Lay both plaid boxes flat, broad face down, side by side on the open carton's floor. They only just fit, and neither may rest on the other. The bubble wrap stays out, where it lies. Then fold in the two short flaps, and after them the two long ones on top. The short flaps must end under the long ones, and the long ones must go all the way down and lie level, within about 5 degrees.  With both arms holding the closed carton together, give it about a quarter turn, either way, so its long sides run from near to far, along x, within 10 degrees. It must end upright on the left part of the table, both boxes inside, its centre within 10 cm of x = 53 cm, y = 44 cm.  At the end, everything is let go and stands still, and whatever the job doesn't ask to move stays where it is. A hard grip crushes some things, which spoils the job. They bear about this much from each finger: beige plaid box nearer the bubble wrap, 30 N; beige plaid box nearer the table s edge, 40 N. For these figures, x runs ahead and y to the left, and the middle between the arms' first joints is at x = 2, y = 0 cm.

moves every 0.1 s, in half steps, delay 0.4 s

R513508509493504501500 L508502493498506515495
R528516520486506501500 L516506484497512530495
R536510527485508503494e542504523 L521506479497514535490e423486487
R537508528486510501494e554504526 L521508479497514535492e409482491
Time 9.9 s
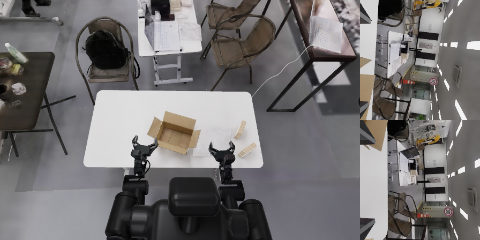C565 R565784356494505600600504506107e570766217 L459782363514498599598489486107e451768226

R531510526485506498493 L525508480498518537489
R528510527484506500500 L525508480496516537493
R535508528486508501495e541502534 L521508479497514535490e437478497
R536508529486510501500e552500538 L522506478497514535493e436478499
R535512528485506498494 L523508479496516537490
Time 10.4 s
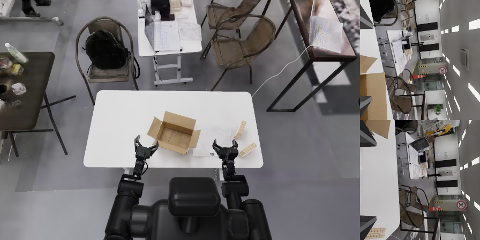C565 R572790361500519598600506499102e577766221 L462783360523505597596515476096e439765224

R530514528484506500500 L525506480497516535493
R537512528483508502494 L523506479497516535490
R537510528483510502500e538496546 L523506479497516535493
R539510528484510500494e543492547 L523506479497514535490
R536512529485506498500 L523506479497514535493
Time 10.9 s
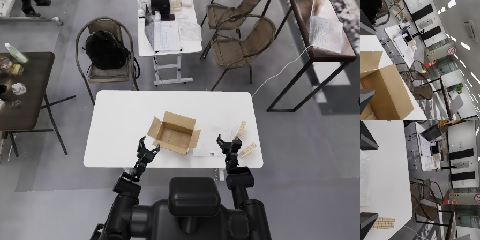C565 R580794367506534594599507491095e584767230 L467786355532517593582544464081e426761224

R533512527486508501495 L523504479498516533489
R537512528484510500500 L523506479497516535493
R535512528483508502495e520492555 L522508480497516535490
R535510531485508503500e524488556 L523506483498516533494
R541512529484508500494 L517510486497514535493
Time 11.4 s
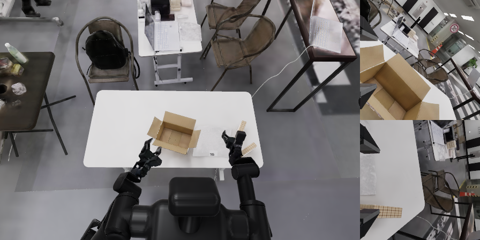C565 R589799373512548587598507483087e590767241 L472788350535531588559566453067e418757225

R536514529484508500500 L517514486497514535500
R538510530484510500494 L515520490498516533495
R535510528485510503500 L512526495498516533500
R519502520492506502500e513486535 L505516498500508521500
R518504517493504501500e515484531 L504516500499508518500
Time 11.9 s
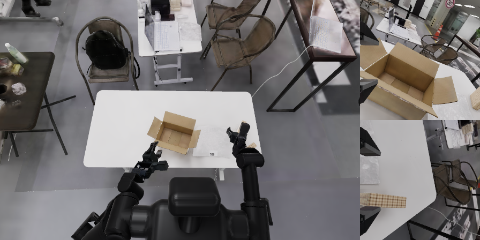C565 R597804379517562577597505475081e592765253 L476791346533546582528579445055e412755230

R524510515489504499500 L500522500497510521500
R523508517488506500500 L502522501497508521500
R514500512495504502500 L502512501500504512500
R510500510497502501494 L503510499500504509500
R510506508495502502494 L500512500499504511500
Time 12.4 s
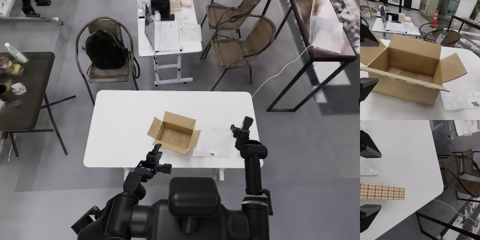C565 R604807383521570568595502469076e594762264 L477796344530555578503581442051e409754236

R510506510493502501500 L502512501500506512500
R512502511496504500500e512486520 L500512500499506513500
R510502510496504500500e512486520 L500514500498506512500
R514504508494502499500 L502512501499504511500
R508500507 L500506500501502507500
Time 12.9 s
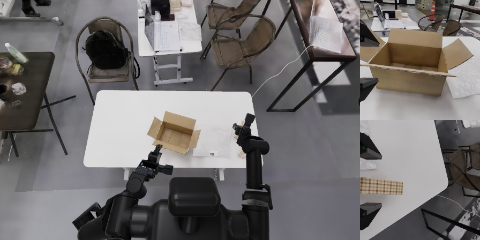C565 R607809386522575563594501466071e594759270 L477800344526559576490580441051e409755239

R504498505
hold
hold
hold
hold
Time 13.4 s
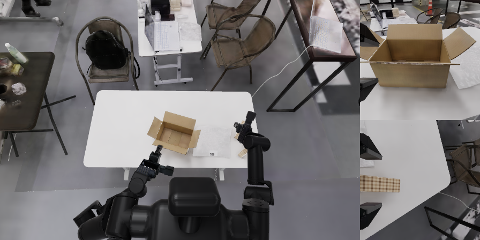C565 R609809387523577559593500464071e595757274 L477802344524562575481579441051e409755242

R507520504494508503492 L508516518500500500488
R512536507488514505492 L514528533500498500488
R508532511490514506494 L516526534501498498492
R507524513492510507490 L514520528501500498489
R505524512493506505491 L510518524500500500490
R503520511494504503494 L507512520500500500493
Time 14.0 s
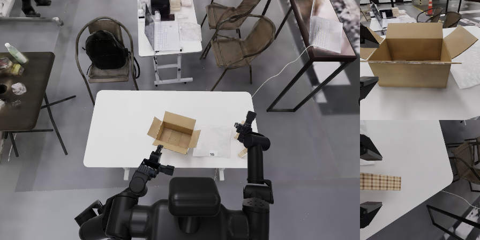C565 R610811387524578557593499462069e595756276 L477804345523562575481579441047e410756242

R498512508 L505506512
R498508508496500503491e509484516 L504506509500500500491
R499510506495500504491e511482517 L506508510500500500491
R509510505496500500494 L507508513501500498494
R503510506496500503500 L505508512
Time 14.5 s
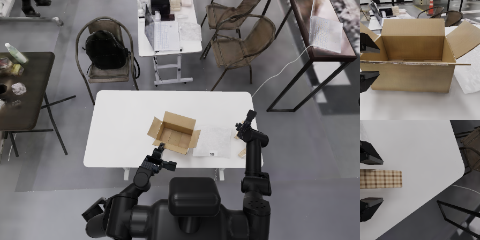C565 R613819389525584548589499455056e592752285 L480809352523562575482579441030e415760247

R502512505 L505510512
R499506506497500501500 L505506507
R496502503497500501471 L503500504500500500479
R495500504500500500471 L502500501500500500479
R497500501500500500481 L502500501498500499489
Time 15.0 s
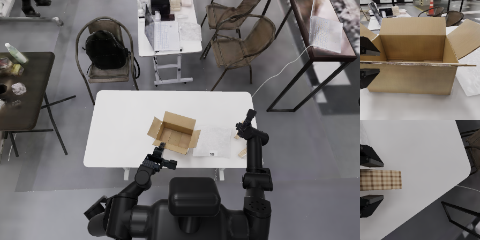C565 R613822391523586545589500455048e593748289 L481812355523561576482579441022e417761249

R496502500500498500493
R496502500500498500495
R496502500499500502495
R496502498
R496502498500500500506
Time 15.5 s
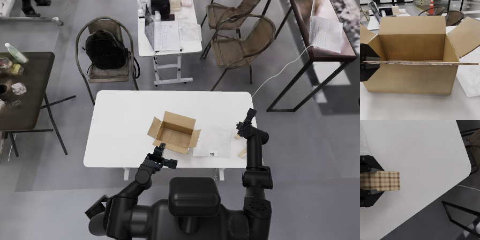C565 R614822391523587544589499454024e593747290 L481812356523562575482579441004e418761249

R496502500
R496502498
R496502498
R496502500
R497502501
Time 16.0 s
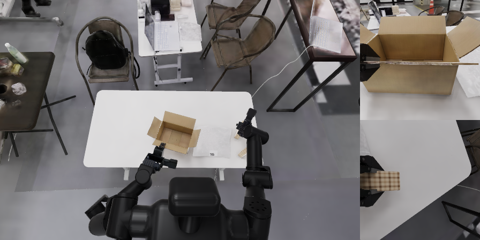C565 R613822391523587544589499454024e593747290 L481812356523562575482579441004e418761249

hold
R496502500
R496502500
R496502500
R496502500
R496502500
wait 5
R496472498502498505500 L499496493
R493442496502496508500 L497494485500498500497
R486432492503496506500 L494492485502496501497
R467442486503496506500 L494492490
R457454483503494506500 L496494491502496501497
R452456483504494509500 L493494487
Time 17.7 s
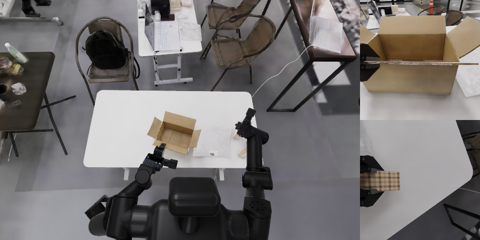C565 R611820391520588544590502456024e593748289 L482812355523562575483578440004e418761249

R452454480504496509500 L495496481502494501497
R450454479504496509500 L493496480502494501497
R470472488504496505500e509506484 L498500487
R472472489503498504500e515504485 L498498487500496500497
R468466480501496503500 L495498484502494501497
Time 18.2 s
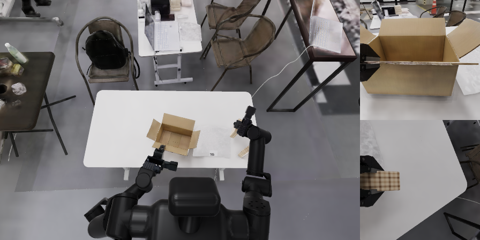C565 R601806387511588547591509460024e593752284 L481810351520562576484579440004e417761246

R449454481502494508500 L496498477502494501497
R469472490502498505500 L496498486
R466474491503496506500e514502487 L496498486500496500497
R455466482503494506500e517504482 L494496483500494500497
R452466476504494505500 L495498479502494501497
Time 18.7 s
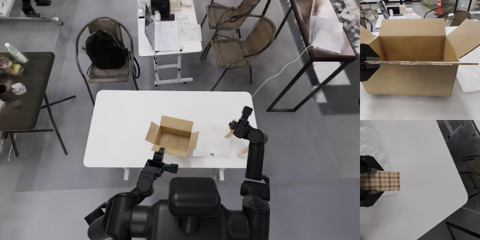C565 R589797382504587548592516464024e591755280 L480810347517562577487578439004e418761242

R445468476504494509500 L496498477502494501497
R440470476503494511500e502508483 L495498477500494500497
R441470479503494511500e514504483 L495498477501494498497
R445478476502492508500 L494500478502494501497
R439480473504492509500 L495500477502494501497
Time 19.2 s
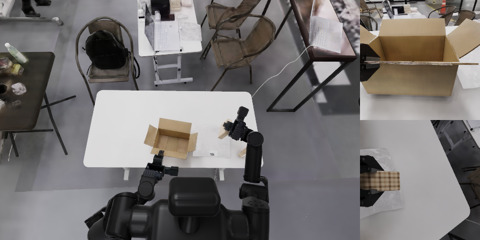C565 R577789378495586551592523469024e590758277 L479810343513562577489578439004e419761238

R437480474503492511500e509506480 L496498477502494501497
R434484475503492511500e521502479 L495498479502494501497
R439490473504492509500 L495498479500494500497
R431492471503490511500 L494498478500492500497
R459494484502494508500e517498489 L496498486
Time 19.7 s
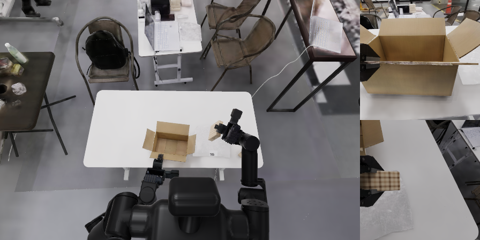C565 R561782371483583552591535475024e589760273 L478811337510562578493578438004e420761233

R459494484502494508500e526496489 L498500487
R451494477503494506500 L496498486503496499497
R430494470505490512500 L495498484502494501497
R455496482502494508500e508500490 L497498489
R459496484502496508500e516498493 L497500496
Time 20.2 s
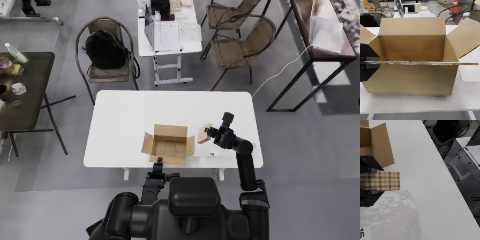C565 R546780366471580553588544481024e590761269 L477811332506563578496578438004e422761229

R447492480504492509500
R435492473503490511500 L497500501
R457496483502494508500
R465496485503496506500e507498495 L497502501
R468496487502496505500e513496498
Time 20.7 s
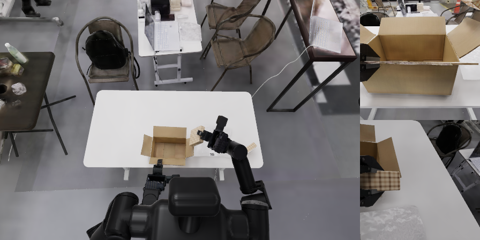C565 R533778361462576553585552488024e592762265 L477811330504563578497578437004e422760227

R469498485503494504500
R475494491503496504500 L497500501
R479496493503498504500
R481496494
R485498494501498503500e514494503
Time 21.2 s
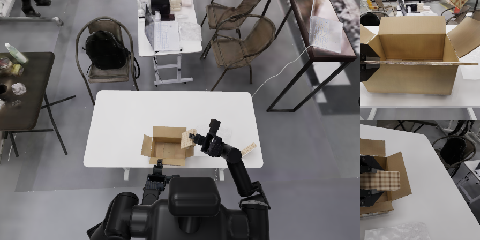C565 R522777356454572552581558493024e591763263 L477812329504563578497578438004e423760227

R487496495e518492505 L499500502
R490496497502498501500
R487494495
R492496498
R496498500
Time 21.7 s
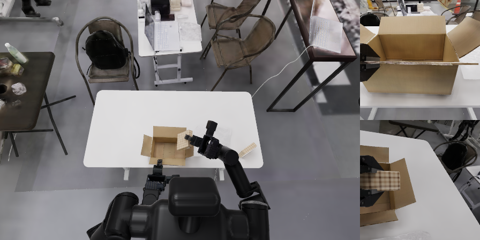C565 R517777354450570552579561495024e590763263 L477812329504562578497578438004e423760227

Re510496503
Re510496503
hold
R502496501
R504496502
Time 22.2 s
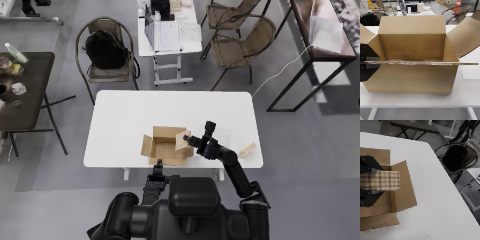C565 R515776353449569552579561496024e591763263 L477812329504562578497578438004e423760227

hold
hold
hold
hold
R477518505
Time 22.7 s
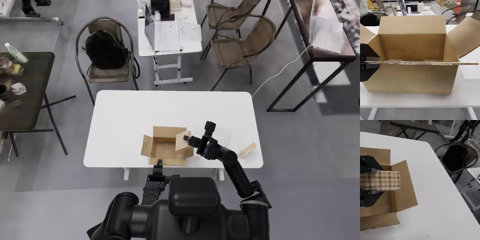C565 R515776353450569552579561496024e591763263 L477812329504562578497578438004e423760227

R455536507
R439548503
R441548504
R439548503e480500519
R441548504498498499500e483496523
R448556503
R451558502
R456556501
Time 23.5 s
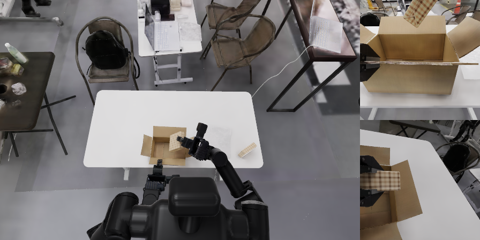C565 R504785355450568553579561496024e585765264 L477812330504562578497578438004e423760227

R466560499e490496518
R475568500e498494517
R484572500
R487572499
R485572498
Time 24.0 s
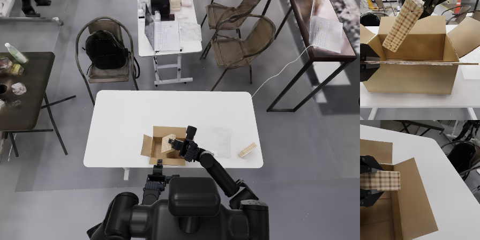C565 R492799357449569552579561496024e579765267 L477812330504562578497578438004e423760227

R490576497
R495560497e494494515
R497542496e502492517
R507524495496494491520
R514518487491492488520
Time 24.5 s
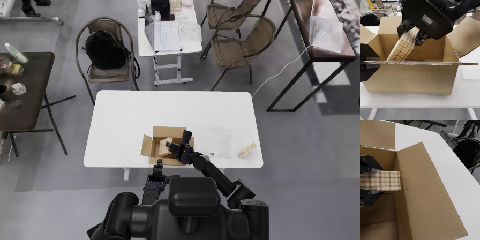C565 R488816357449569552579561497024e576764270 L477812330504562578497578438004e423760227

R517514494489492487523
R517518498489492487513
R514520503489492487516
R511522501486492488511e498478540
R504522500486492488515e493478542
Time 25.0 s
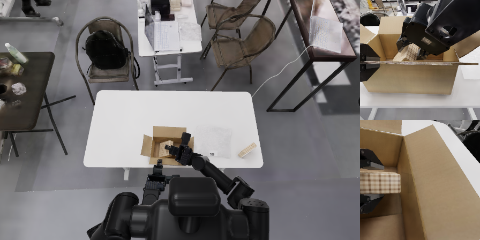C565 R488824355451574547582557496042e576763273 L477812330504562578497578438004e423760227

R508526502490492485510
R503528499489494487514
R499528497486494488510
R497516501492496493506
R496514503495498493509
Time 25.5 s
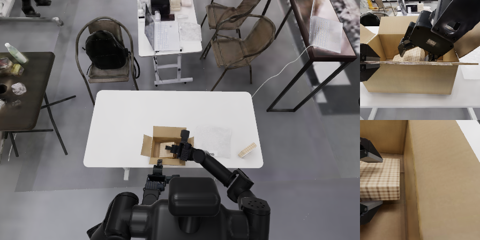C565 R491830355456583534588548496064e575759281 L477812330504562578497578438004e423760227

R497520496492496493508e485480528
R495518497492496493506e484478530
R504514505498496492500
R504506500
R510502499
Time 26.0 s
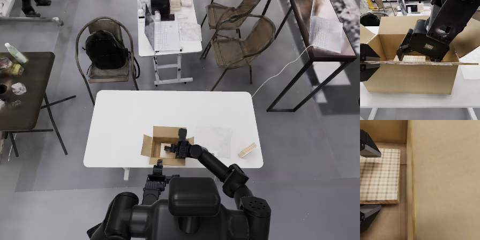C565 R491835354462589525591541496080e570756287 L477812330504562578497578438004e423760227

R515500497
R511500497
R504502497
R502504496e503494506
R502504496e505494507
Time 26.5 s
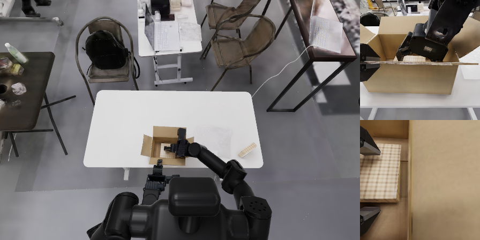C565 R492837354464590523593538496083e568753290 L477812330504562578497578438004e423760227

R506502501
hold
hold
hold
hold
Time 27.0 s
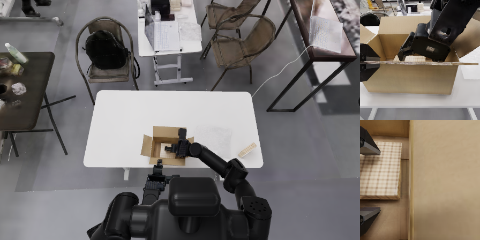C565 R493837354464591522593538496083e570752291 L477812330504562578497578438004e423760227

R500472500502502501492 L500500500500500500515
R500440500505504503492 L500500500500500500515
R498426499507502504494 L500500500500500500512
R499458497
R504458497504502505494 L500502500500500500519
R514444496507504504494 L500502500500500500518
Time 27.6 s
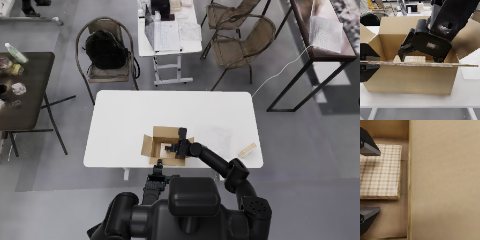C565 R493833354464590524593538496079e572752290 L477812330504562578497578438010e423760227

R515430497507504504500 L500502500500500500512
R520432493506504506500 L501490487500500500508
R526434494506504506500 L500480475500500500506
R533438493506504506500e552492488 L501480464
R520462497e532492495 L502492476
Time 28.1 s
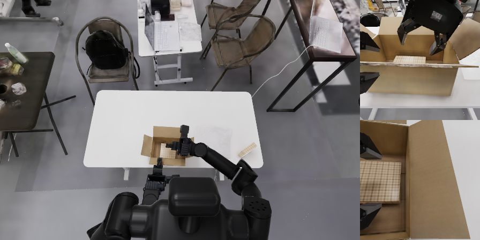C565 R495818354462588529591540497071e581753288 L477812330504562578497579438034e423760227

R529466498504502500500 L501486473
R537452495504506500500 L499474470496498500500
R543448496506508501500 L501474466494498499500
R550462496505510498500 L498476483490498501500
R562470495505514496500 L493476496484498505500
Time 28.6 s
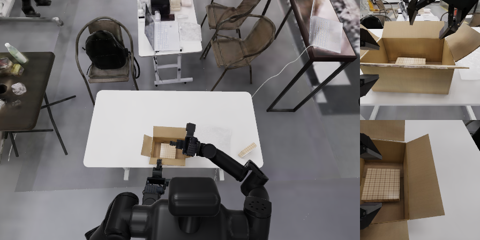C565 R501804353460585535590544496071e592752285 L476807325503561579497579439040e421759224

R557476497502514496500 L492476507486496504500
R559486496501516494500 L490476518487496502500
R570494498502520492500 L491480520485496503500
R574500498501520489500 L490476526486496504500
R574502498501520489500 L492484530486496504495
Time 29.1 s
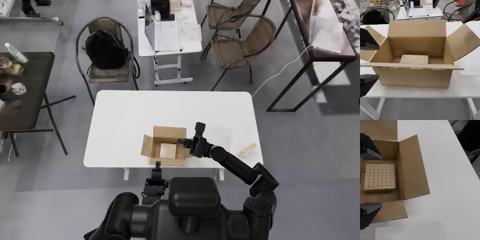C565 R513793353465584542590543490071e601750280 L475801321500568573497573432040e421758223

R573502499501520489500 L491488536488496505495
R575504496500522488500 L490492538488496505500
R545502497501514494500 L493494526494498503500
R545502497501512494500 L494500531494498503500
R563502498500518491500 L495512538486498504500
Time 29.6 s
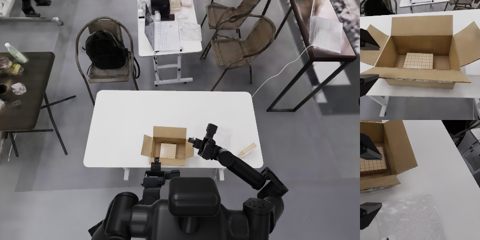C565 R531791353480585548590536475071e609749274 L473797325495578562497562422038e424762230

R578502500500522488500 L493510551485496506500
R545504497499512493500 L495502534494498503500
R547504498501512494500 L497504535494498503500
R563506498500518491500 L496514541486498504500
R577508497499522490500 L493512553485498506500
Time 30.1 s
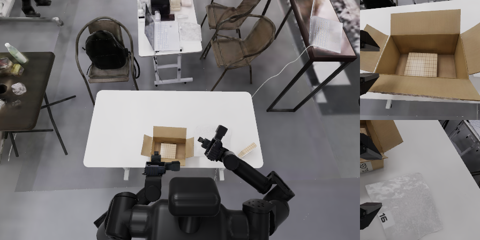C565 R547791353494586551588529461071e614747269 L471798333491584553496553415036e429766240

R545506497498514495500 L494506536494498503500
R547508498498512495500 L496512528494498503500
R563512498497516494500 L496524528489498503500
R579514498496522491500 L496526537487498502500
R577518497496522491500 L495532529489498503500
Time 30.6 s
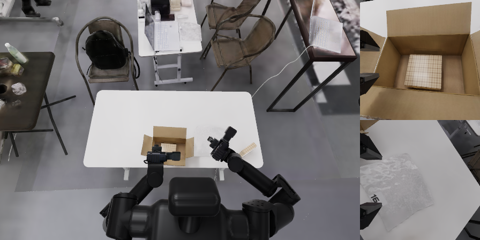C565 R561792353508586551583523449071e618745265 L470801343487588545496545411036e433768252

R574522498495520493500 L495538522492498502500
R577524497492520493500e518482496 L498542517490500501500
R577526497492520493500e517480498 L498546512492500502500
R575524500492518493500 L498550508495500502500
R572526499493518496500 L499554502493500501500
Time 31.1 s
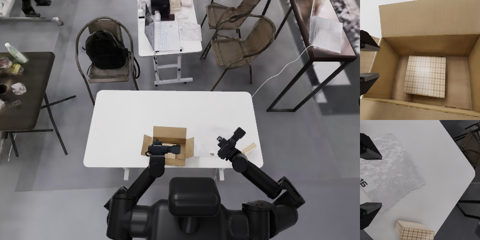C565 R576795353520586547576517437071e621743263 L469807350484592537496537407036e437768259

R547516501497512496500 L497534501e494496515
R546518500495512497500 L499532502496498500500e493494517
R557528497492514498500 L497542505495500502500
R566528500492516498500 L499548502493500501500
R547518501495512497500 L502532501
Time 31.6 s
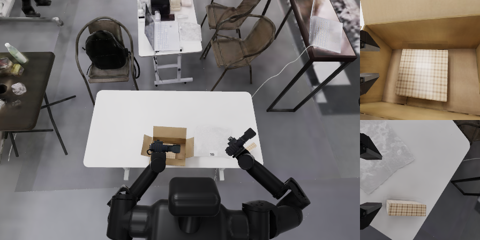C565 R594800352531587538565510425071e624740262 L469819352483593531496531405036e440769262

R538514501496510498500 L502526501496500500500
R536514501496508498500e507488508 L499528502
R534512501496508498500e506488510 L499526502497500501500e494496515
R530508500496508498500 L500520500496500500500e491494516
R522510501496506498500 L499514502
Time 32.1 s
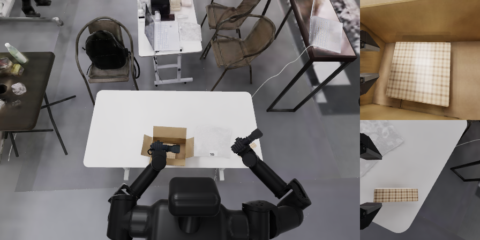C565 R606806352536589530557505418071e625739262 L469828353482594528497528404036e440768265

R518508501 L497512501
R513508501498504499500 L499514497
R514508499 L501512498497502501500
R513508501497504501500e505490507 L503512499e495496513
R513508501e504490509 L502512501
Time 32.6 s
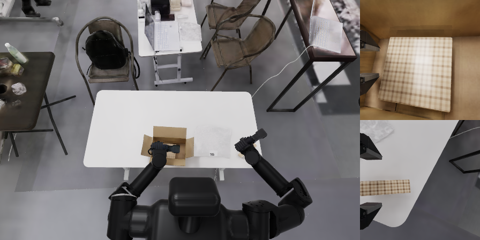C565 R613808352539589525552502414071e626738263 L468833354482595526497526403036e440767268

R512502502 L497506501
R505500498 L499504497
hold
hold
hold
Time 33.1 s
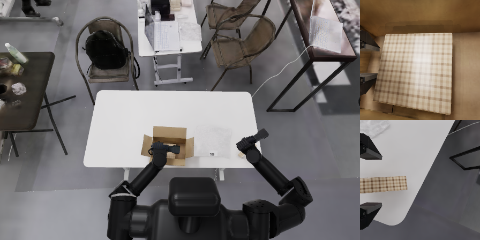C565 R616810352539589522549500413071e626737264 L468836354482595525496525403036e440767269

hold
R512522502500496500492 L520502497497500496500
R522544505500490500492 L540502497498502492500
R525544500497492501489 L554500498499502490500
R516536500494496503493 L553500500500502491500
R508526502494498506490 L548500499500502491500
R506518506497500505493 L539500499500502491500e504496514
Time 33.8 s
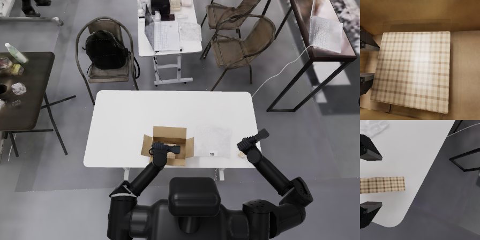C565 R618812353538589524552501414067e626736264 L471836354484596524496524403036e441767269

R504514505498500504495 L532500500499502493500e498494515
R501508503 L515498502
R501506503499500502494 L515498502
R501508503498500504494 L516500500499502497500
R500508504 L518500501
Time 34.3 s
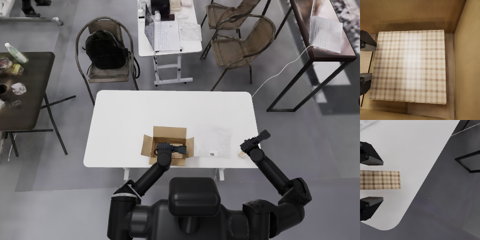C565 R621819353535591522554500416054e626737265 L482837353492597524497524403036e445767270

R500506504 L515500502502500496500
R500508504499500502500 L518498501e494494515
R501508503 L517500498499500497500e491494516
R501506503499500502500 L511496504
R499504502499498502472 L505498503
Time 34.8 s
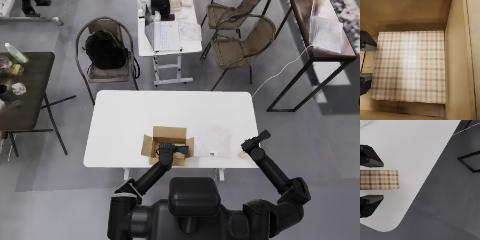C565 R622821353533592521554500416047e625737266 L486837353494597524496524403036e446767272

R497502501499498502472
R499500502500500500481
R500502500500500500493
R500502500500500500495
hold
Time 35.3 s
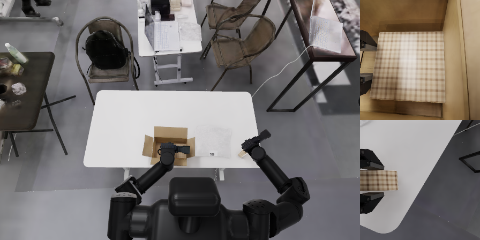C565 R622822354532593520554500416033e625737267 L488837353495597524496524403036e446766274

hold
R500502500500500500506
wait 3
R496472500501496503500 L488468500499502497500
R491442500503492506500 L477438501500502496500
R465424501507486508500 L464424503504500493500
R438426500506482510500 L462426502506500494500
R413430500507480513500 L460428498507502492500
R413428500508480511500 L462428499509504489500
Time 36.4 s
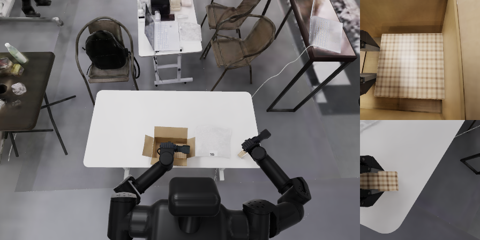C565 R621819354529593521556501417024e626736266 L488832353497597524496524403036e443766274

R411428499508480511500 L458428497509502489500
R411428499509480512500 L458428497509502491500
R408432502508478514500 L455434498508502490500
R408436502508478514500 L453438499506502489500
R417446505509480512500 L452452501505502491493
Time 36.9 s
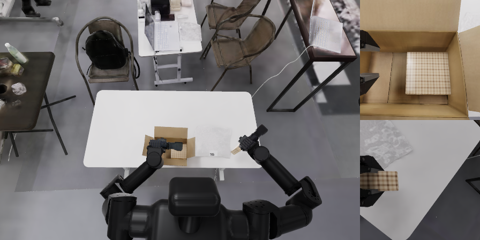C565 R603802354516594530567512427023e631730263 L480813353506596529496529404036e429763271

R424458501508482511500 L453466502504502493493
R430464502506484510500 L454476500501502494495
R427468503508482511500 L449482501501502494490
R426472502509482512500 L443488503499502493491
R427474501508482511500 L442492502498500495494
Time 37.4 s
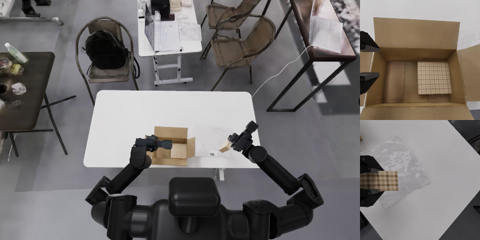C565 R581788354499593538577524441023e631729264 L470799353516593534496535406032e416758266

R425478500508482511500 L439496503498500495488
R424482501507480513500 L440500501497502494489
R423486499507480513500 L435500503497500494493
R454490500505488507500 L457500504
R455492498505488507500 L462506502498498499500
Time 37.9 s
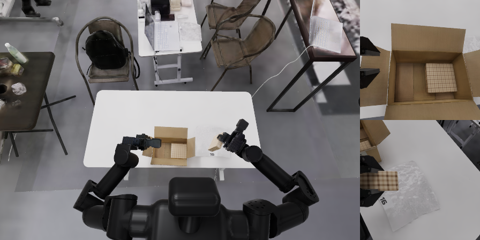C565 R564782354485590542582535454023e628732267 L459795353524592532496534406019e408753261

R438488500508484511500 L463510500497502496500
R425488500508480511500 L451512502497502496500
R454494500503488506500 L465508501
R454492500505488507500 L479522500500498500491
R438490500508484511500 L489536499498500499491
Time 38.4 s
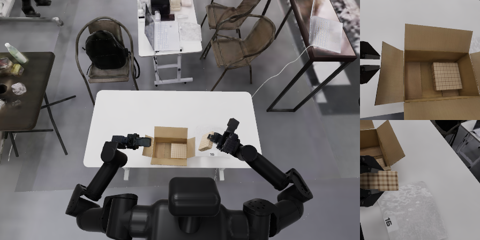C565 R548779354470585543583545468023e625735270 L449795354529591530496533406010e403749258

R429490497508482511500 L489544496
R454494500503488506500 L492530498
R463494500503490506500 L496526500
R464492503503490506500 L498526499
R464494499504490505500 L498526499
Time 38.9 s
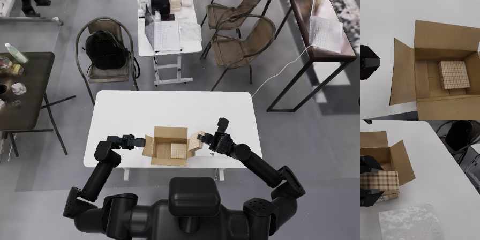C565 R533777354457580543582554482023e620739274 L443801354531590529496532405000e401748256

R472494501504492505500e484512505 L498520499
R476496498503494504500e486512504 L498516499
R481496501 L500514500
R484496500501496503500 L499512502
R484496500503496504500 L497512501
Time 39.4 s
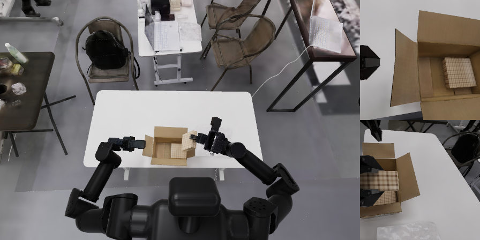C565 R524777354450576541581558491023e616740277 L442807354532591528496531405000e402749256

R486496501503496504500 L497510501
R485498498 L498512499
R491498500 L498506499
R496496500
hold
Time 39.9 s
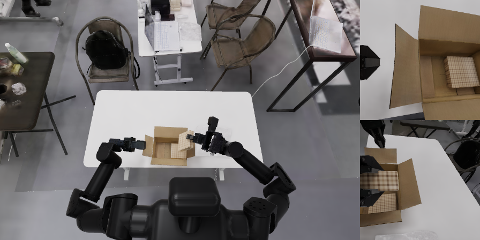C565 R519776354446574540579561495023e614742278 L442811354532591528496531405000e403750256

hold
R476516503502498501500
R452534503501498503500
R444540499499498506500
R444540499
R442544498498500504500
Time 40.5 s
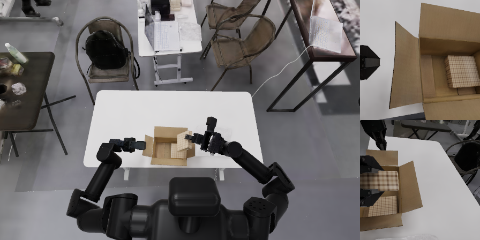C565 R516776354445573540579562496023e612743279 L442812354531591528496531405000e403750256

R443542496499500506500
R445544497
R444548499498500504500
R445542497499498506500
R455550498499500506500
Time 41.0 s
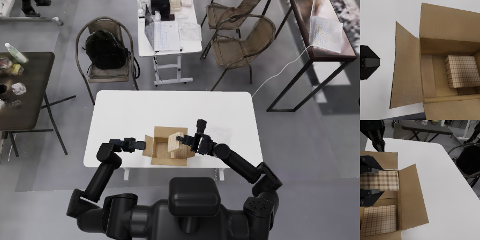C565 R503786355442571540576564497023e602749281 L442812354531591528496531405000e403750256

R460560498499500506500
R466556495
R475558495498500504500
R478564499499500506500
R484568496
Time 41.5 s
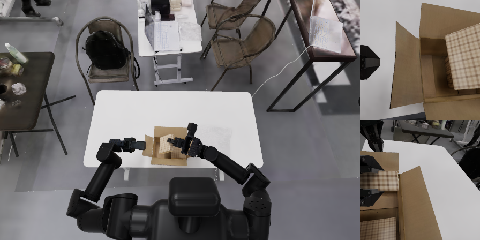C565 R490797356438567541573568498023e592754282 L442812354531591528496531405000e403750256

R489568496498500504500
R488570498499500506500
R491572495
R491554495
R493538496
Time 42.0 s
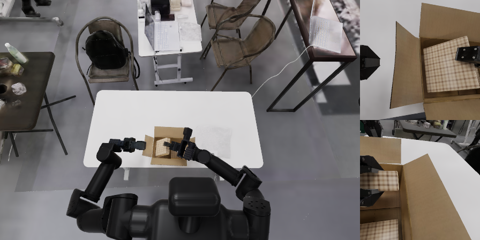C565 R484812356435565540570571498023e585757281 L442812354531591528496531405000e403750256

R502518496495496497520
R510506494490492492520
R514500496490490490524
R516500500490490490514
R514502499488488489517
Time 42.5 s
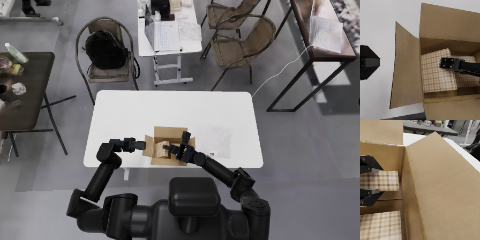C565 R482825355434564539569572497026e579758282 L442812354531591528496531405000e403750256

R512504500489488487511
R517500502495494493507
R523498499
R520500497
R499500497
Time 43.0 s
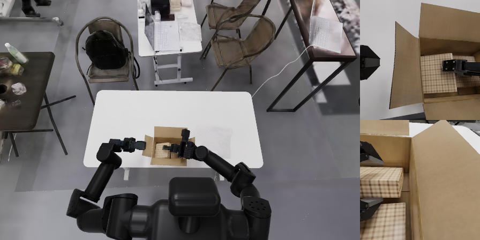C565 R485827353437574525575566497057e579755287 L442812354531591528496531405000e403750256

R483500498e495494509
R480500498e491492511
R490498501
R490498501
R488498500
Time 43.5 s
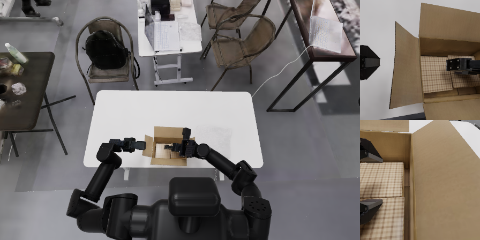C565 R487827353438575523577564497061e580753288 L442812354531591528496531405000e403750256

R484498500
R486498501
R492498502
hold
hold
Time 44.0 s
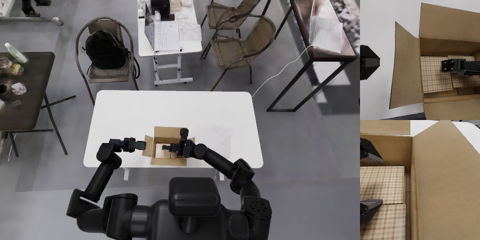C565 R484827353438575523577564497061e578752290 L442812354531591528496531405000e403750256

hold
hold
R524484497502502496487 L502500501
R549466495503502495487 L502500501501498503500
R558460493504504497490 L503500499
R560460494505504496483 L506502497499500502500
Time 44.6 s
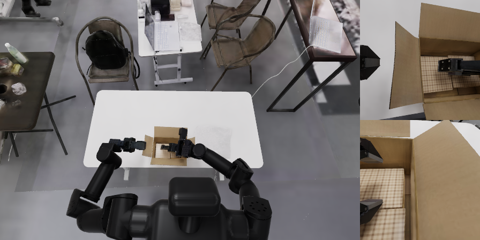C565 R482826353438575523577564497061e577752290 L442812354531591528496531405000e403750256

R559460492505504496485 L505504496498498504500
R558460493505504496490 L505502498500498504500
R559460492503502495483 L507500499
R561458493503502495485 L507500499500500504500
R560460494505504496490 L505500498
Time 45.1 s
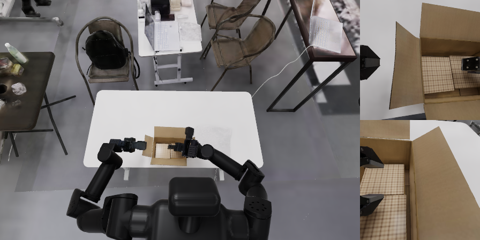C565 R494818352442577527580560497041e589752286 L442812354529591529496531405000e404750256

R558462493505504496485 L507500499499498502500
R559460492503502495487 L504500500498498504500
R560460494503502495492 L507500499
R565466495503502495490e543484471 L506500501501500503500
R567472494502502496492e545482468 L504500500500498504500
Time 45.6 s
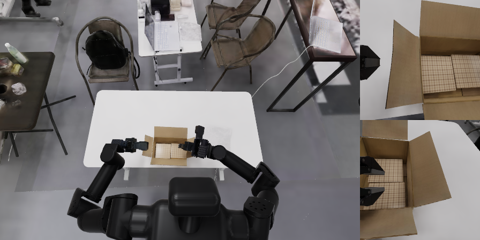C565 R508809351447579531582557497021e602748282 L442812353525592529496531405000e404751256

R565476495 L507500499
R567492494 L507500499501498503500
R571506496 L504500500502498505500
R551510494 L508500498
R519536499 L507500499499500502500
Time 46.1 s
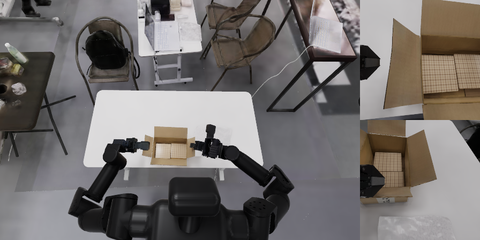C565 R525799350451580534585553497000e614743276 L443812353521593529496530405000e405751257

R495562497 L504500500498498504500
R491572491 L506500501
R477538492 L523496499
R465510497 L538492498
R450490500 L556478499
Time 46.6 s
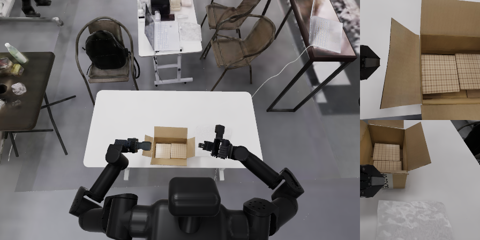C565 R536803350451580535585553497000e620740272 L443812353517594529496530405000e406752257

R447482500e470524509 L564464499
R459480500e477518504 L552468501
R457484499 L552480501
R450488500 L557488500
R434500500 L572500499
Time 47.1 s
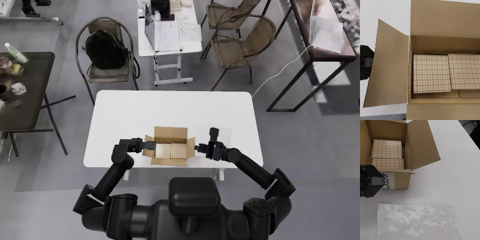C565 R529809350452581534585552496000e614744274 L450809352516595528497529404000e409754259

R431512501 L574514498
R441526499 L564528496
R452534501 L555536496
R468534500 L536538497
R479530497 L524540497
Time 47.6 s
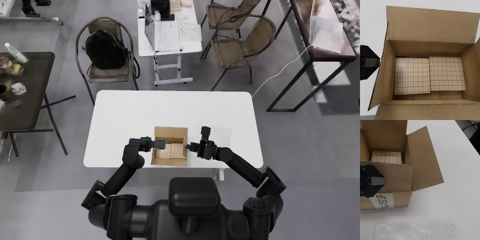C565 R518806350451580535585553497000e607749277 L462805352516594529497530405000e414758263

R491518500 L512524500
R496508498 L505510498
R499458490 L503458506500500500520
R499412481 L503412515500500500520
R499430490e513500489 L505428521504502500516
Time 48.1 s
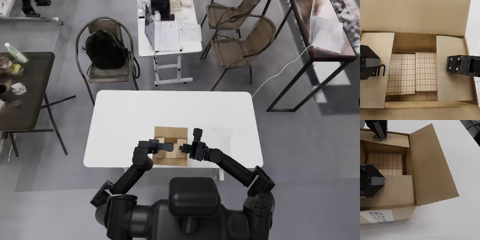C565 R507814351451580534585553497000e598753279 L473814352517594529497530405000e422762264

R500474500e500504491 L502474513
hold
hold
hold
hold
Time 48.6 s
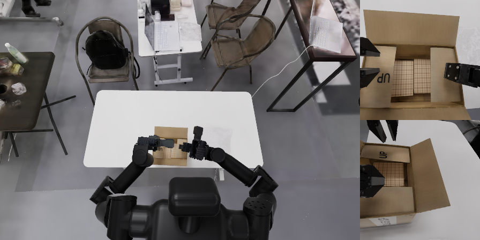C565 R507803349451580535585553497000e600752278 L474804354516594529496530405020e422761268

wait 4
R490498472498512508500 L513500518493498501518
R478496444494522515500 L526502535488498500518
R483504447492514510500 L524496531494500499512
R486502451492516510500 L525496530494500499520
R483494445494524515500 L529502534488500500518
R482500446493514512500 L525498530493500501512
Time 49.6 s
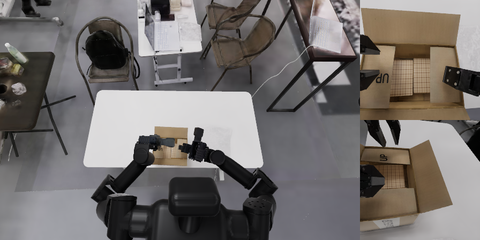C565 R505802346450578537582556491000e600754275 L475804355516595526496527404030e423761270

R482502446491514513500 L524496531493500501520
R481496444491524516500 L529500534488500500518e526480556
R481500448493516512500 L525496530494500499512e516480545
R480500445491514511500 L521494532495500502520
R479496443491522516500 L529500534488500500518
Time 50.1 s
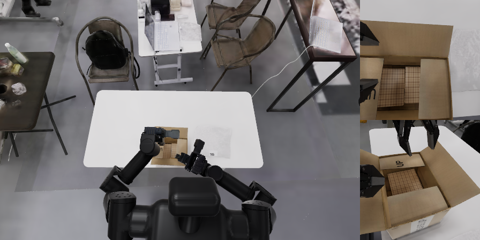C565 R501802333448575540573563476000e599760261 L481804363515597519497520402057e431760281

R479500447493514512500e478514437 L524496527492500498512
R483518456492512510500e479510443 L519510524494500499514
R486528463494516511500 L520530525491500500511e525478534
R490554472494510506500 L517550519496500500508e520484525
R496574486 L501560510
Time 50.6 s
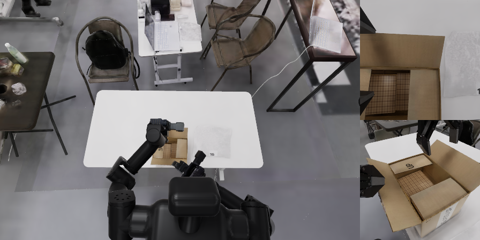C565 R496800321447572545560569460000e596764247 L487805370515598511497512401088e438755292

R504572502 L500566496
R502538513 L502536480
R500510525 L502508467
R501480539 L501478462
R504468543 L499462461
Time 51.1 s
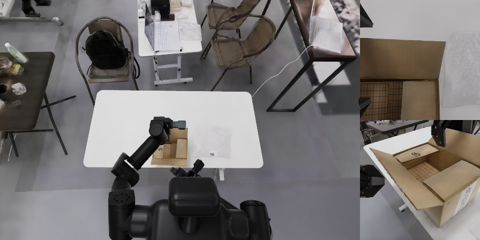C565 R494811316447570547553571454000e592766239 L490815375515598509497509400100e442753296

R502466549 L500458459498500499488
R502468554 L497464455498500499488e461498488
R508480564 L493474450500502500471e458496486
R509488574 L489478450499502502478
R516500575 L485490453490500506468
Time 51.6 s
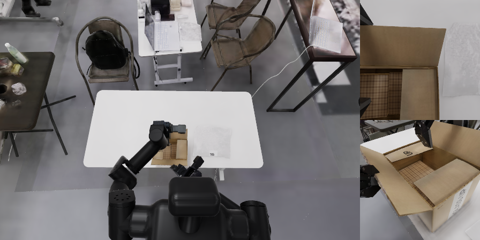C565 R494811322447571546553570453000e590766243 L490812367515599508497508400099e439755292

R515510568 L485502457480500512479
R515518552 L488520468486502508483
R513518542 L490534476498500504492e481494497
R509516525 L494542478e482498492
R505512516 L495538488
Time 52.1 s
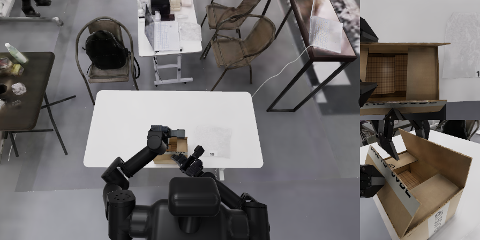C565 R496808336446571546553571453000e589766253 L487807356512599503497503400059e431755289

R502508508 L500530496
R502506505 L501530494
R501502503 L502518496
L500514496
R501466503 L501478494
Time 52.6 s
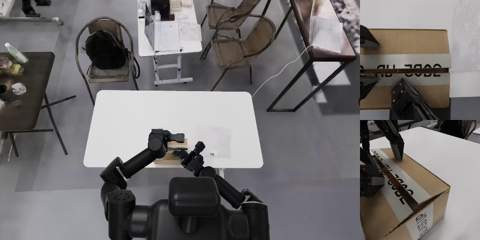C565 R497812343447571546553571453000e588766257 L485814352509600501497501400047e429754289

R501430503 L501442494
R501444507 L502450501e480476519
R502480508 L501480507e488484514
R505500503
R505502503
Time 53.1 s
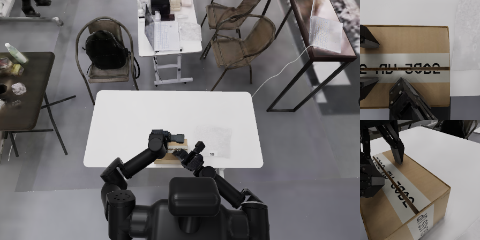C565 R497809342447571546554570453000e588766257 L485813351509600499497499400048e429754289

R505502503
R503500504
R503500504
R504500502
R504500502
R503500504
R503502504
R504502502
R504500502
R504504493511492492500 L494504506500512500506
R503508481522484485500 L486506513502524501506
R500512470524480481500 L478506520503528504511
R499510470524480481500 L478506522501528503508
R500510470527480481500 L481506522501526503511
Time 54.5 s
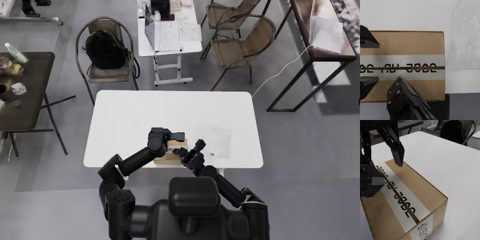C565 R497804343447570547554571455000e589765257 L486809351510600499495500400048e427751291

R500510470527480481500 L479508521503526504508e481472517
R499512470524480481500 L482508520503528504511e481472517
R499512470524480481500 L478506522503528504508
R500510470524480481500 L479506521503528504511
R500510470524480481500 L479506521503528504508
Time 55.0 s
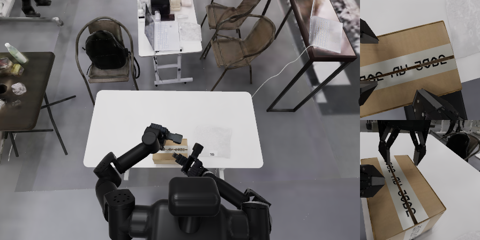C565 R498806337450567555571568482000e594764256 L482811355508600498470500405062e423748293

R499510472525480480500 L482506520501528503511
R498510471524480481500 L479506521501526503508
R498510471524480481500 L479506521503526504511
R501512473525480480500 L480508519503528504508
R499518481524480481500 L482508520503528504511
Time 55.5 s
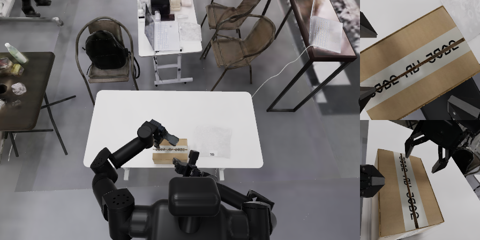C565 R498808329451563561583555509000e599762255 L478812360505600498445501416078e421742297

R500522488524480481500e504498497 L482506520503528504508
R504532497525482480500e499500502 L485510519503526504510
R504538502524482481500 L485514519501526503507
R502540508524480481500 L492534510501522503505
R500538516524482481500 L498550504501516503500
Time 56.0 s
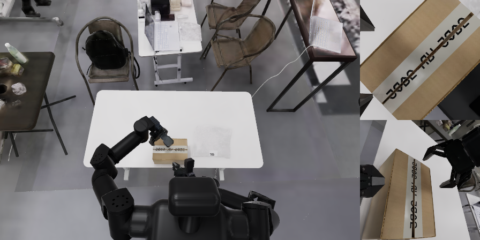C565 R497811324450556566587536535000e601761255 L473814364503600499426501433094e421739301

R500524512514490487500 L502538496499508502500
R500520509510490490500 L501532498499506502500
R499520511515488490500 L503534499502508501500
R501524510515490490500 L503536495502508501500
R501518507509492491500 L503528495
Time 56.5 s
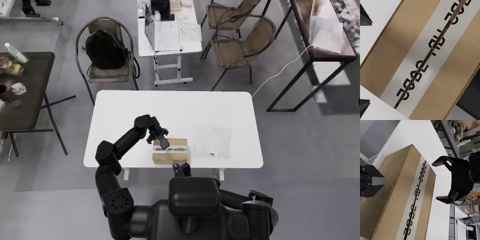C565 R497819325449550570584512553000e600761257 L471822367501600499414500448103e426737305

R500508512505496496500 L506518489
R500500516 L510508485497502501500
R501498514 L511504483
R501498514 L512504486
R503496515 L509506487
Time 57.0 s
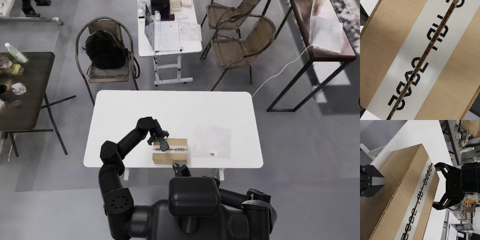C565 R497824327447547570580500560000e599761259 L472829366500600501412501452103e430738306

R503492515503502499500 L505506487497502501500
R504490518 L505506487
R503492515 L504506489
R503492515 L504506489
R503492515 L504506489
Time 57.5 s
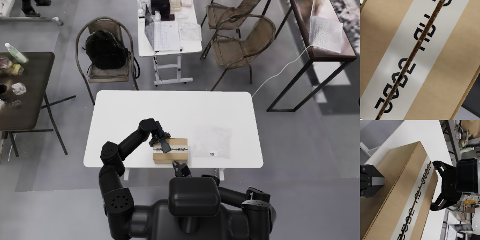C565 R497824329447547570580500560000e598761261 L474829364500600500412500453104e430739305

R503492515 L506506489
R503492515 L506506489
R503492515 L504506489
R503492515 L504506489
R503492515 L506506489
R503492515 L506506489
R503492515 L506506489
R503492515 L506506489
R504492514 L506506489
R504492514 L506506489
R503482515504502502500 L507498488
R502472517505502503500 L509490487
R496464523505498503500 L490484481496488498500
R491464529504494502500 L468484475496474498500
R486468533504492502500 L455492470496468498500
R484474532504492502500 L458494468496466498500
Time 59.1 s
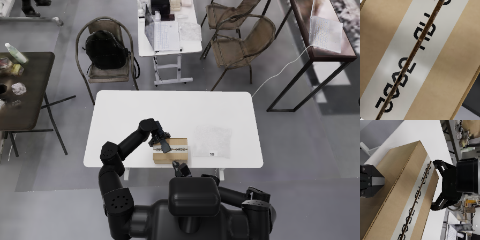C565 R497823329447547570580500560000e598761261 L474828364499600500412499453104e428739304

R482480533504490502500 L464500466496468498500
R479484534504490502500 L466504467496468498500
R478486536504492502500 L469506465496468498500
R474486534504492502500 L471506466496468498500
R472486535504490502500 L475504463495468497500
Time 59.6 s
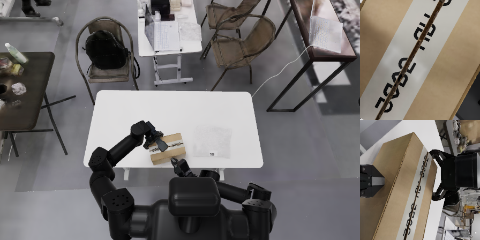C565 R494819334442547567576500565000e599759265 L464824361500600500428500431105e418740297

R469484535503490504500 L476504464496468495500
R468484537503490504500 L481504464497468496500
R467484534503490504500 L484504466497468496500
R464484533503490504500 L489504466496468495500
R459484532503488504500 L491504467496468495500
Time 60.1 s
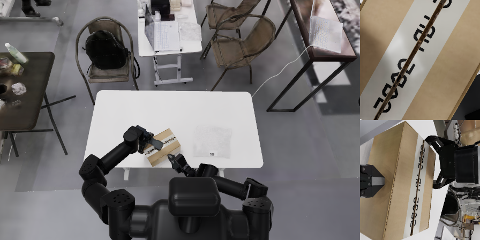C565 R489819340437547562570500571000e595759271 L452824356500600500455500411105e409741289

R458484531503488504500 L492504468497468496500
R456484530503488504500 L496502470497468496500
R454484529501488503500 L500502470497468494500
R452482528500488504500 L503502474498468495500
R449482527502488505500 L505502475498468495500e508522477
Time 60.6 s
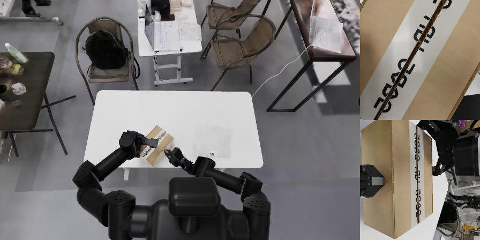C565 R484819346432547557564501577000e590758276 L444824352500600500484500401105e405741282

R447484526502488505500 L506502476497470494500
R443492525503486504500 L510510478497468494500
R444498524503488504500 L512514482498472495500
R456496510500490504500 L521512487499484493500
R469504494500492504500 L526520489498496492500
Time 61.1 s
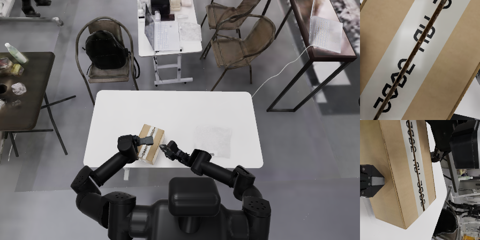C565 R475819355427547550557501582000e580757283 L436824347499600501521501402105e404744276

R476510489502494505500 L531526494498504492500
R476510485500496504500 L529524493498506495500
R479504484 L522514494
R484500487499496502500 L519506495497502496500
R491502488500498500500 L517504494
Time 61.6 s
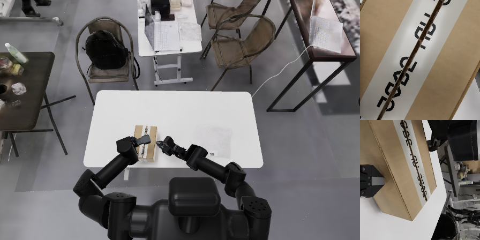C565 R470822362425547547554500584000e570755287 L434827344500600501539501408105e406747274

R496504491 L515504494
R498506492500498500500 L509504496499502497500
R501506494499500497500 L506504497
R499506493 L506504497
R498504492 L506502497
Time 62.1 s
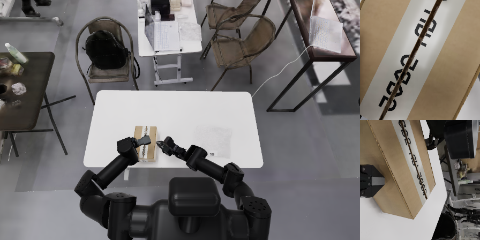C565 R470823362425546548554500584000e568756287 L434829344500600500539500408105e407748274

R498504492 L507502495
R498504492 L506502497
R498504492 L506502497
R499504493 L506502497
R498502495 L506502497
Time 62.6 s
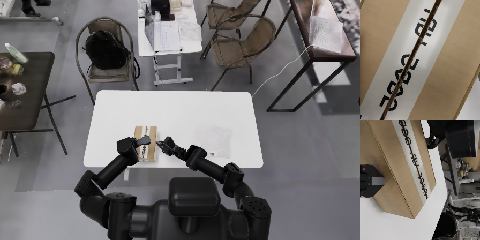C565 R471824362426547549555500584000e568756286 L434829344500600500539500408105e407748273

R497502496 L506502497
R497502496 L506502497
R499502497 L506502497
R499502497 L505502496
R499502497 L504502497
R499502497 L504502497
R499502497 L504502497
R499502497 L504502497
L504502497
L504500497
L503500499
L503502499
L503502499
L503500499
R524486493 L496492491499492502500
R551472490 L487482482499484502500
R556474499 L483482486501486503500
R556478501501504498514 L483460498501492503500
R557474500503506499509 L489436503
R564476501503506499507 L489426512
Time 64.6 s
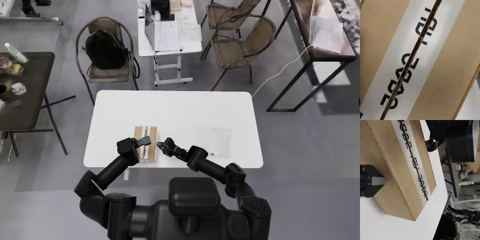C565 R472822360425547547553501585000e572756286 L435829342501600499542499409105e406748273

R567480498500506500516 L515444522509508505495
R572478499500508500516 L539460533512516507495
R564482501501508498511 L542472528509514505500
R556484501501506498520 L544480531510514508493
R559482501501506498518 L552486538511516509494
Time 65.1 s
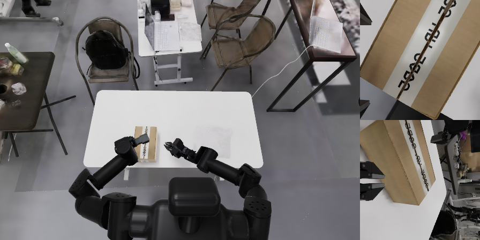C565 R485817357426547548555500584011e589754283 L435817341501600499545499411104e403745273

R565482502501508498512 L561490538511518506500
R544488504501506498500 L535492528509512505500e524512518
R542488503501506498517e528496479 L535492528509512505494e525512516
R552484501503508499517e536492472 L545494530508514507494
R564484499503508499512 L559492537510518508500
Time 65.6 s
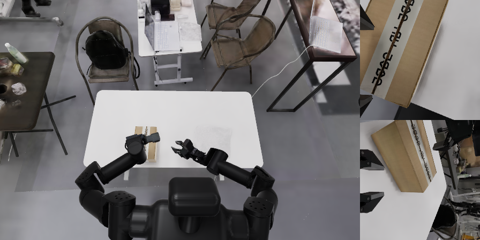C565 R499812355428547551558501582039e601751279 L448812347497600507531508405095e408745281

R545488502 L535492528509512505500
R544486504500506500517 L535492528509512505495
R552482501500506500517 L544492536511514506495
R565482502501508498512 L560490540512518507500
R544486504503506499500 L534492530509510505500
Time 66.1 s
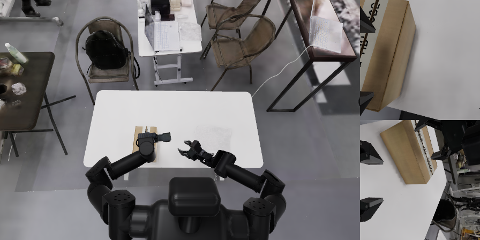C565 R510810353430547554561500579056e610748274 L462811353495599514517515402088e416747288

R549484502503506499517 L520516522507508504500
R565478497501508498517 L512540523506508506500
R565482502501508498512 L513540514504506505500
R556482501503506499520 L498548508e519522486
R557482497501506498517 L486564504
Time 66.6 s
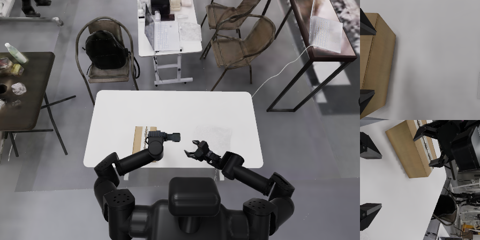C565 R520806351431547556563501577075e617744269 L474810360494598521503522402084e423748292

R563482498501508498512 L479576500
R542484503 L483548502
R520494504 L473520503
R508494507 L463508509
R508496507 L439506512
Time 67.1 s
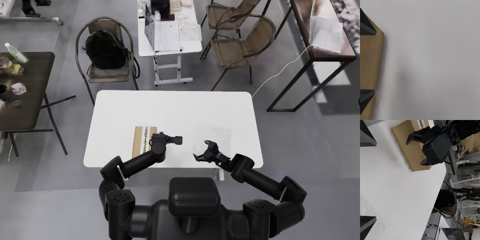C565 R533803349434547559567501574104e625738264 L476824362494597524498524403084e428753290

R507496508 L424500517
R507496508 L413496521501500503500
R509496509 L415496522
R509496509 L412496522
R507496508 L413498521504498502500
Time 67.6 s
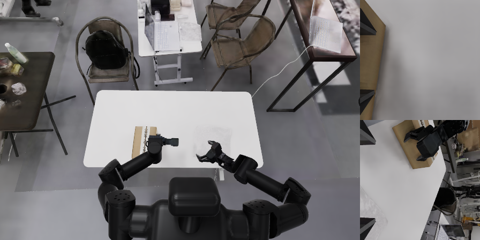C565 R536802348435547559568501574106e627736262 L469829362494597523498523403084e425753287

R507496508 L439498514
R507496508 L445498513
R509496509 L448498512501500503500
R509496509 L437496515
R508496507 L457494513
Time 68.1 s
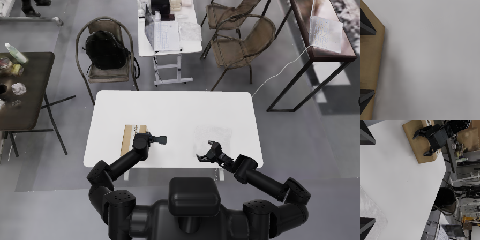C565 R536802348435547559568501574106e627736262 L452829365495597523497523403084e416749285

R506496506 L465494513
R506496506 L465496513
R506496506 L461494513504500502500
R508498507 L465494513
R508498507 L469496510
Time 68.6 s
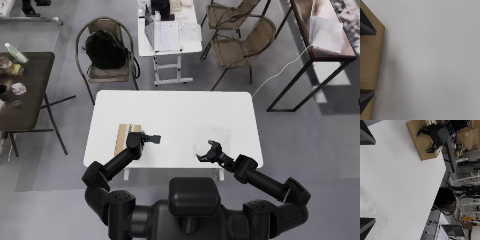C565 R536802349435547560568501574106e627736262 L444830366494597523496523403084e412747284

R504498505 L470496509
R504498505 L469496510
R504498505 L469496510
R504498505 L477496508
R504498505 L482494508
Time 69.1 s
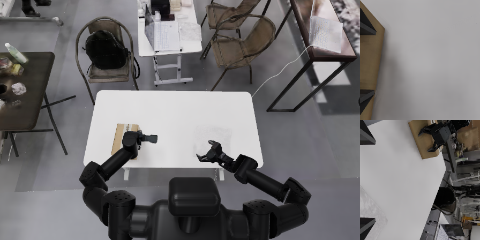C565 R537801349435547560568500574106e627736262 L440830368495597524495523403084e410746283

R503498504 L484494507
L484494507
L484496507
L486496508
L487494507
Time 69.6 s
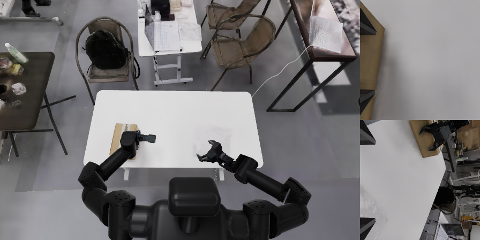C565 R537801349435547560568500573106e627736262 L437830368495597523495523403084e409745283

L487494507
L487494507
L486496508
L486496508
L487496507
L487494507
L487494507
L503460506
L518426505
L515404510504500502512
L500402512505500503512
L492398514505498503520
L493398512504498502514
L492434514505498503509
L491474513506498501500
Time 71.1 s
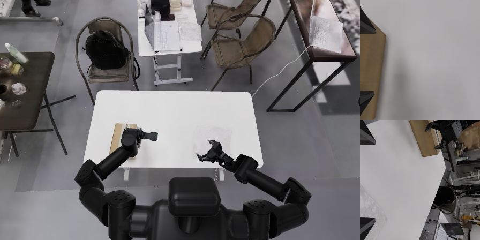C565 R537801349435547560568500573106e627736262 L441817367495597522495522403090e406742283

L490496506
L488496505
L490496506
L490496506
L490496506
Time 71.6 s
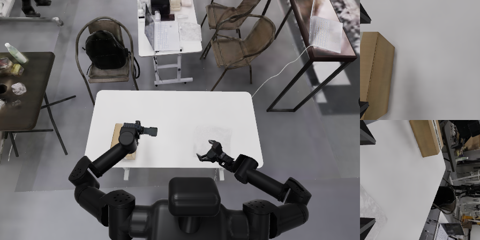C565 R537801349435547560568500573106e627736262 L442802368495597524495524403107e403737284

L490496506
L490496506
L491496504
L494498503
L496498503
L496498503
L496498503
hold
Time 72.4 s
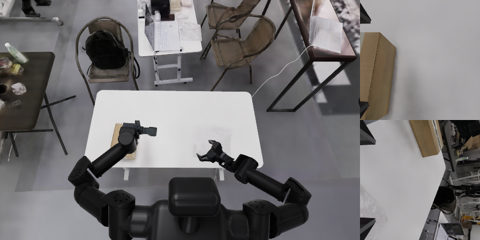C565 R537801349435547560568500573106e627736262 L441802368494597524495524403107e403737284

hold
hold
hold
hold
hold
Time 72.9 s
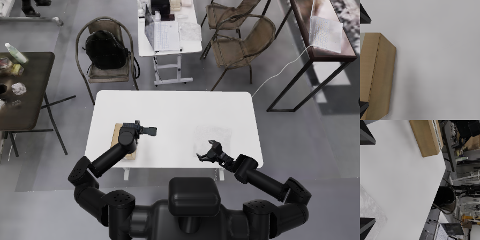C565 R537801349435547560568500573106e627736262 L441802368494597524495524403107e403737284

hold
hold
hold
hold
hold
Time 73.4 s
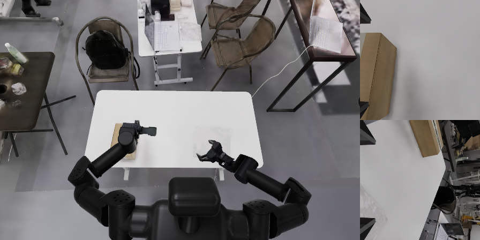C565 R537801349435547560568500573106e627736262 L440802368494597525495524403107e402737284

hold
hold
hold
hold
hold
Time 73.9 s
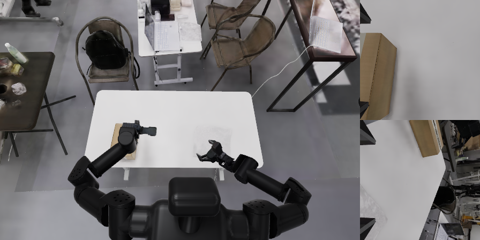C565 R537801349435547560568500573106e627736262 L440802368494597525495524403107e402737284

done
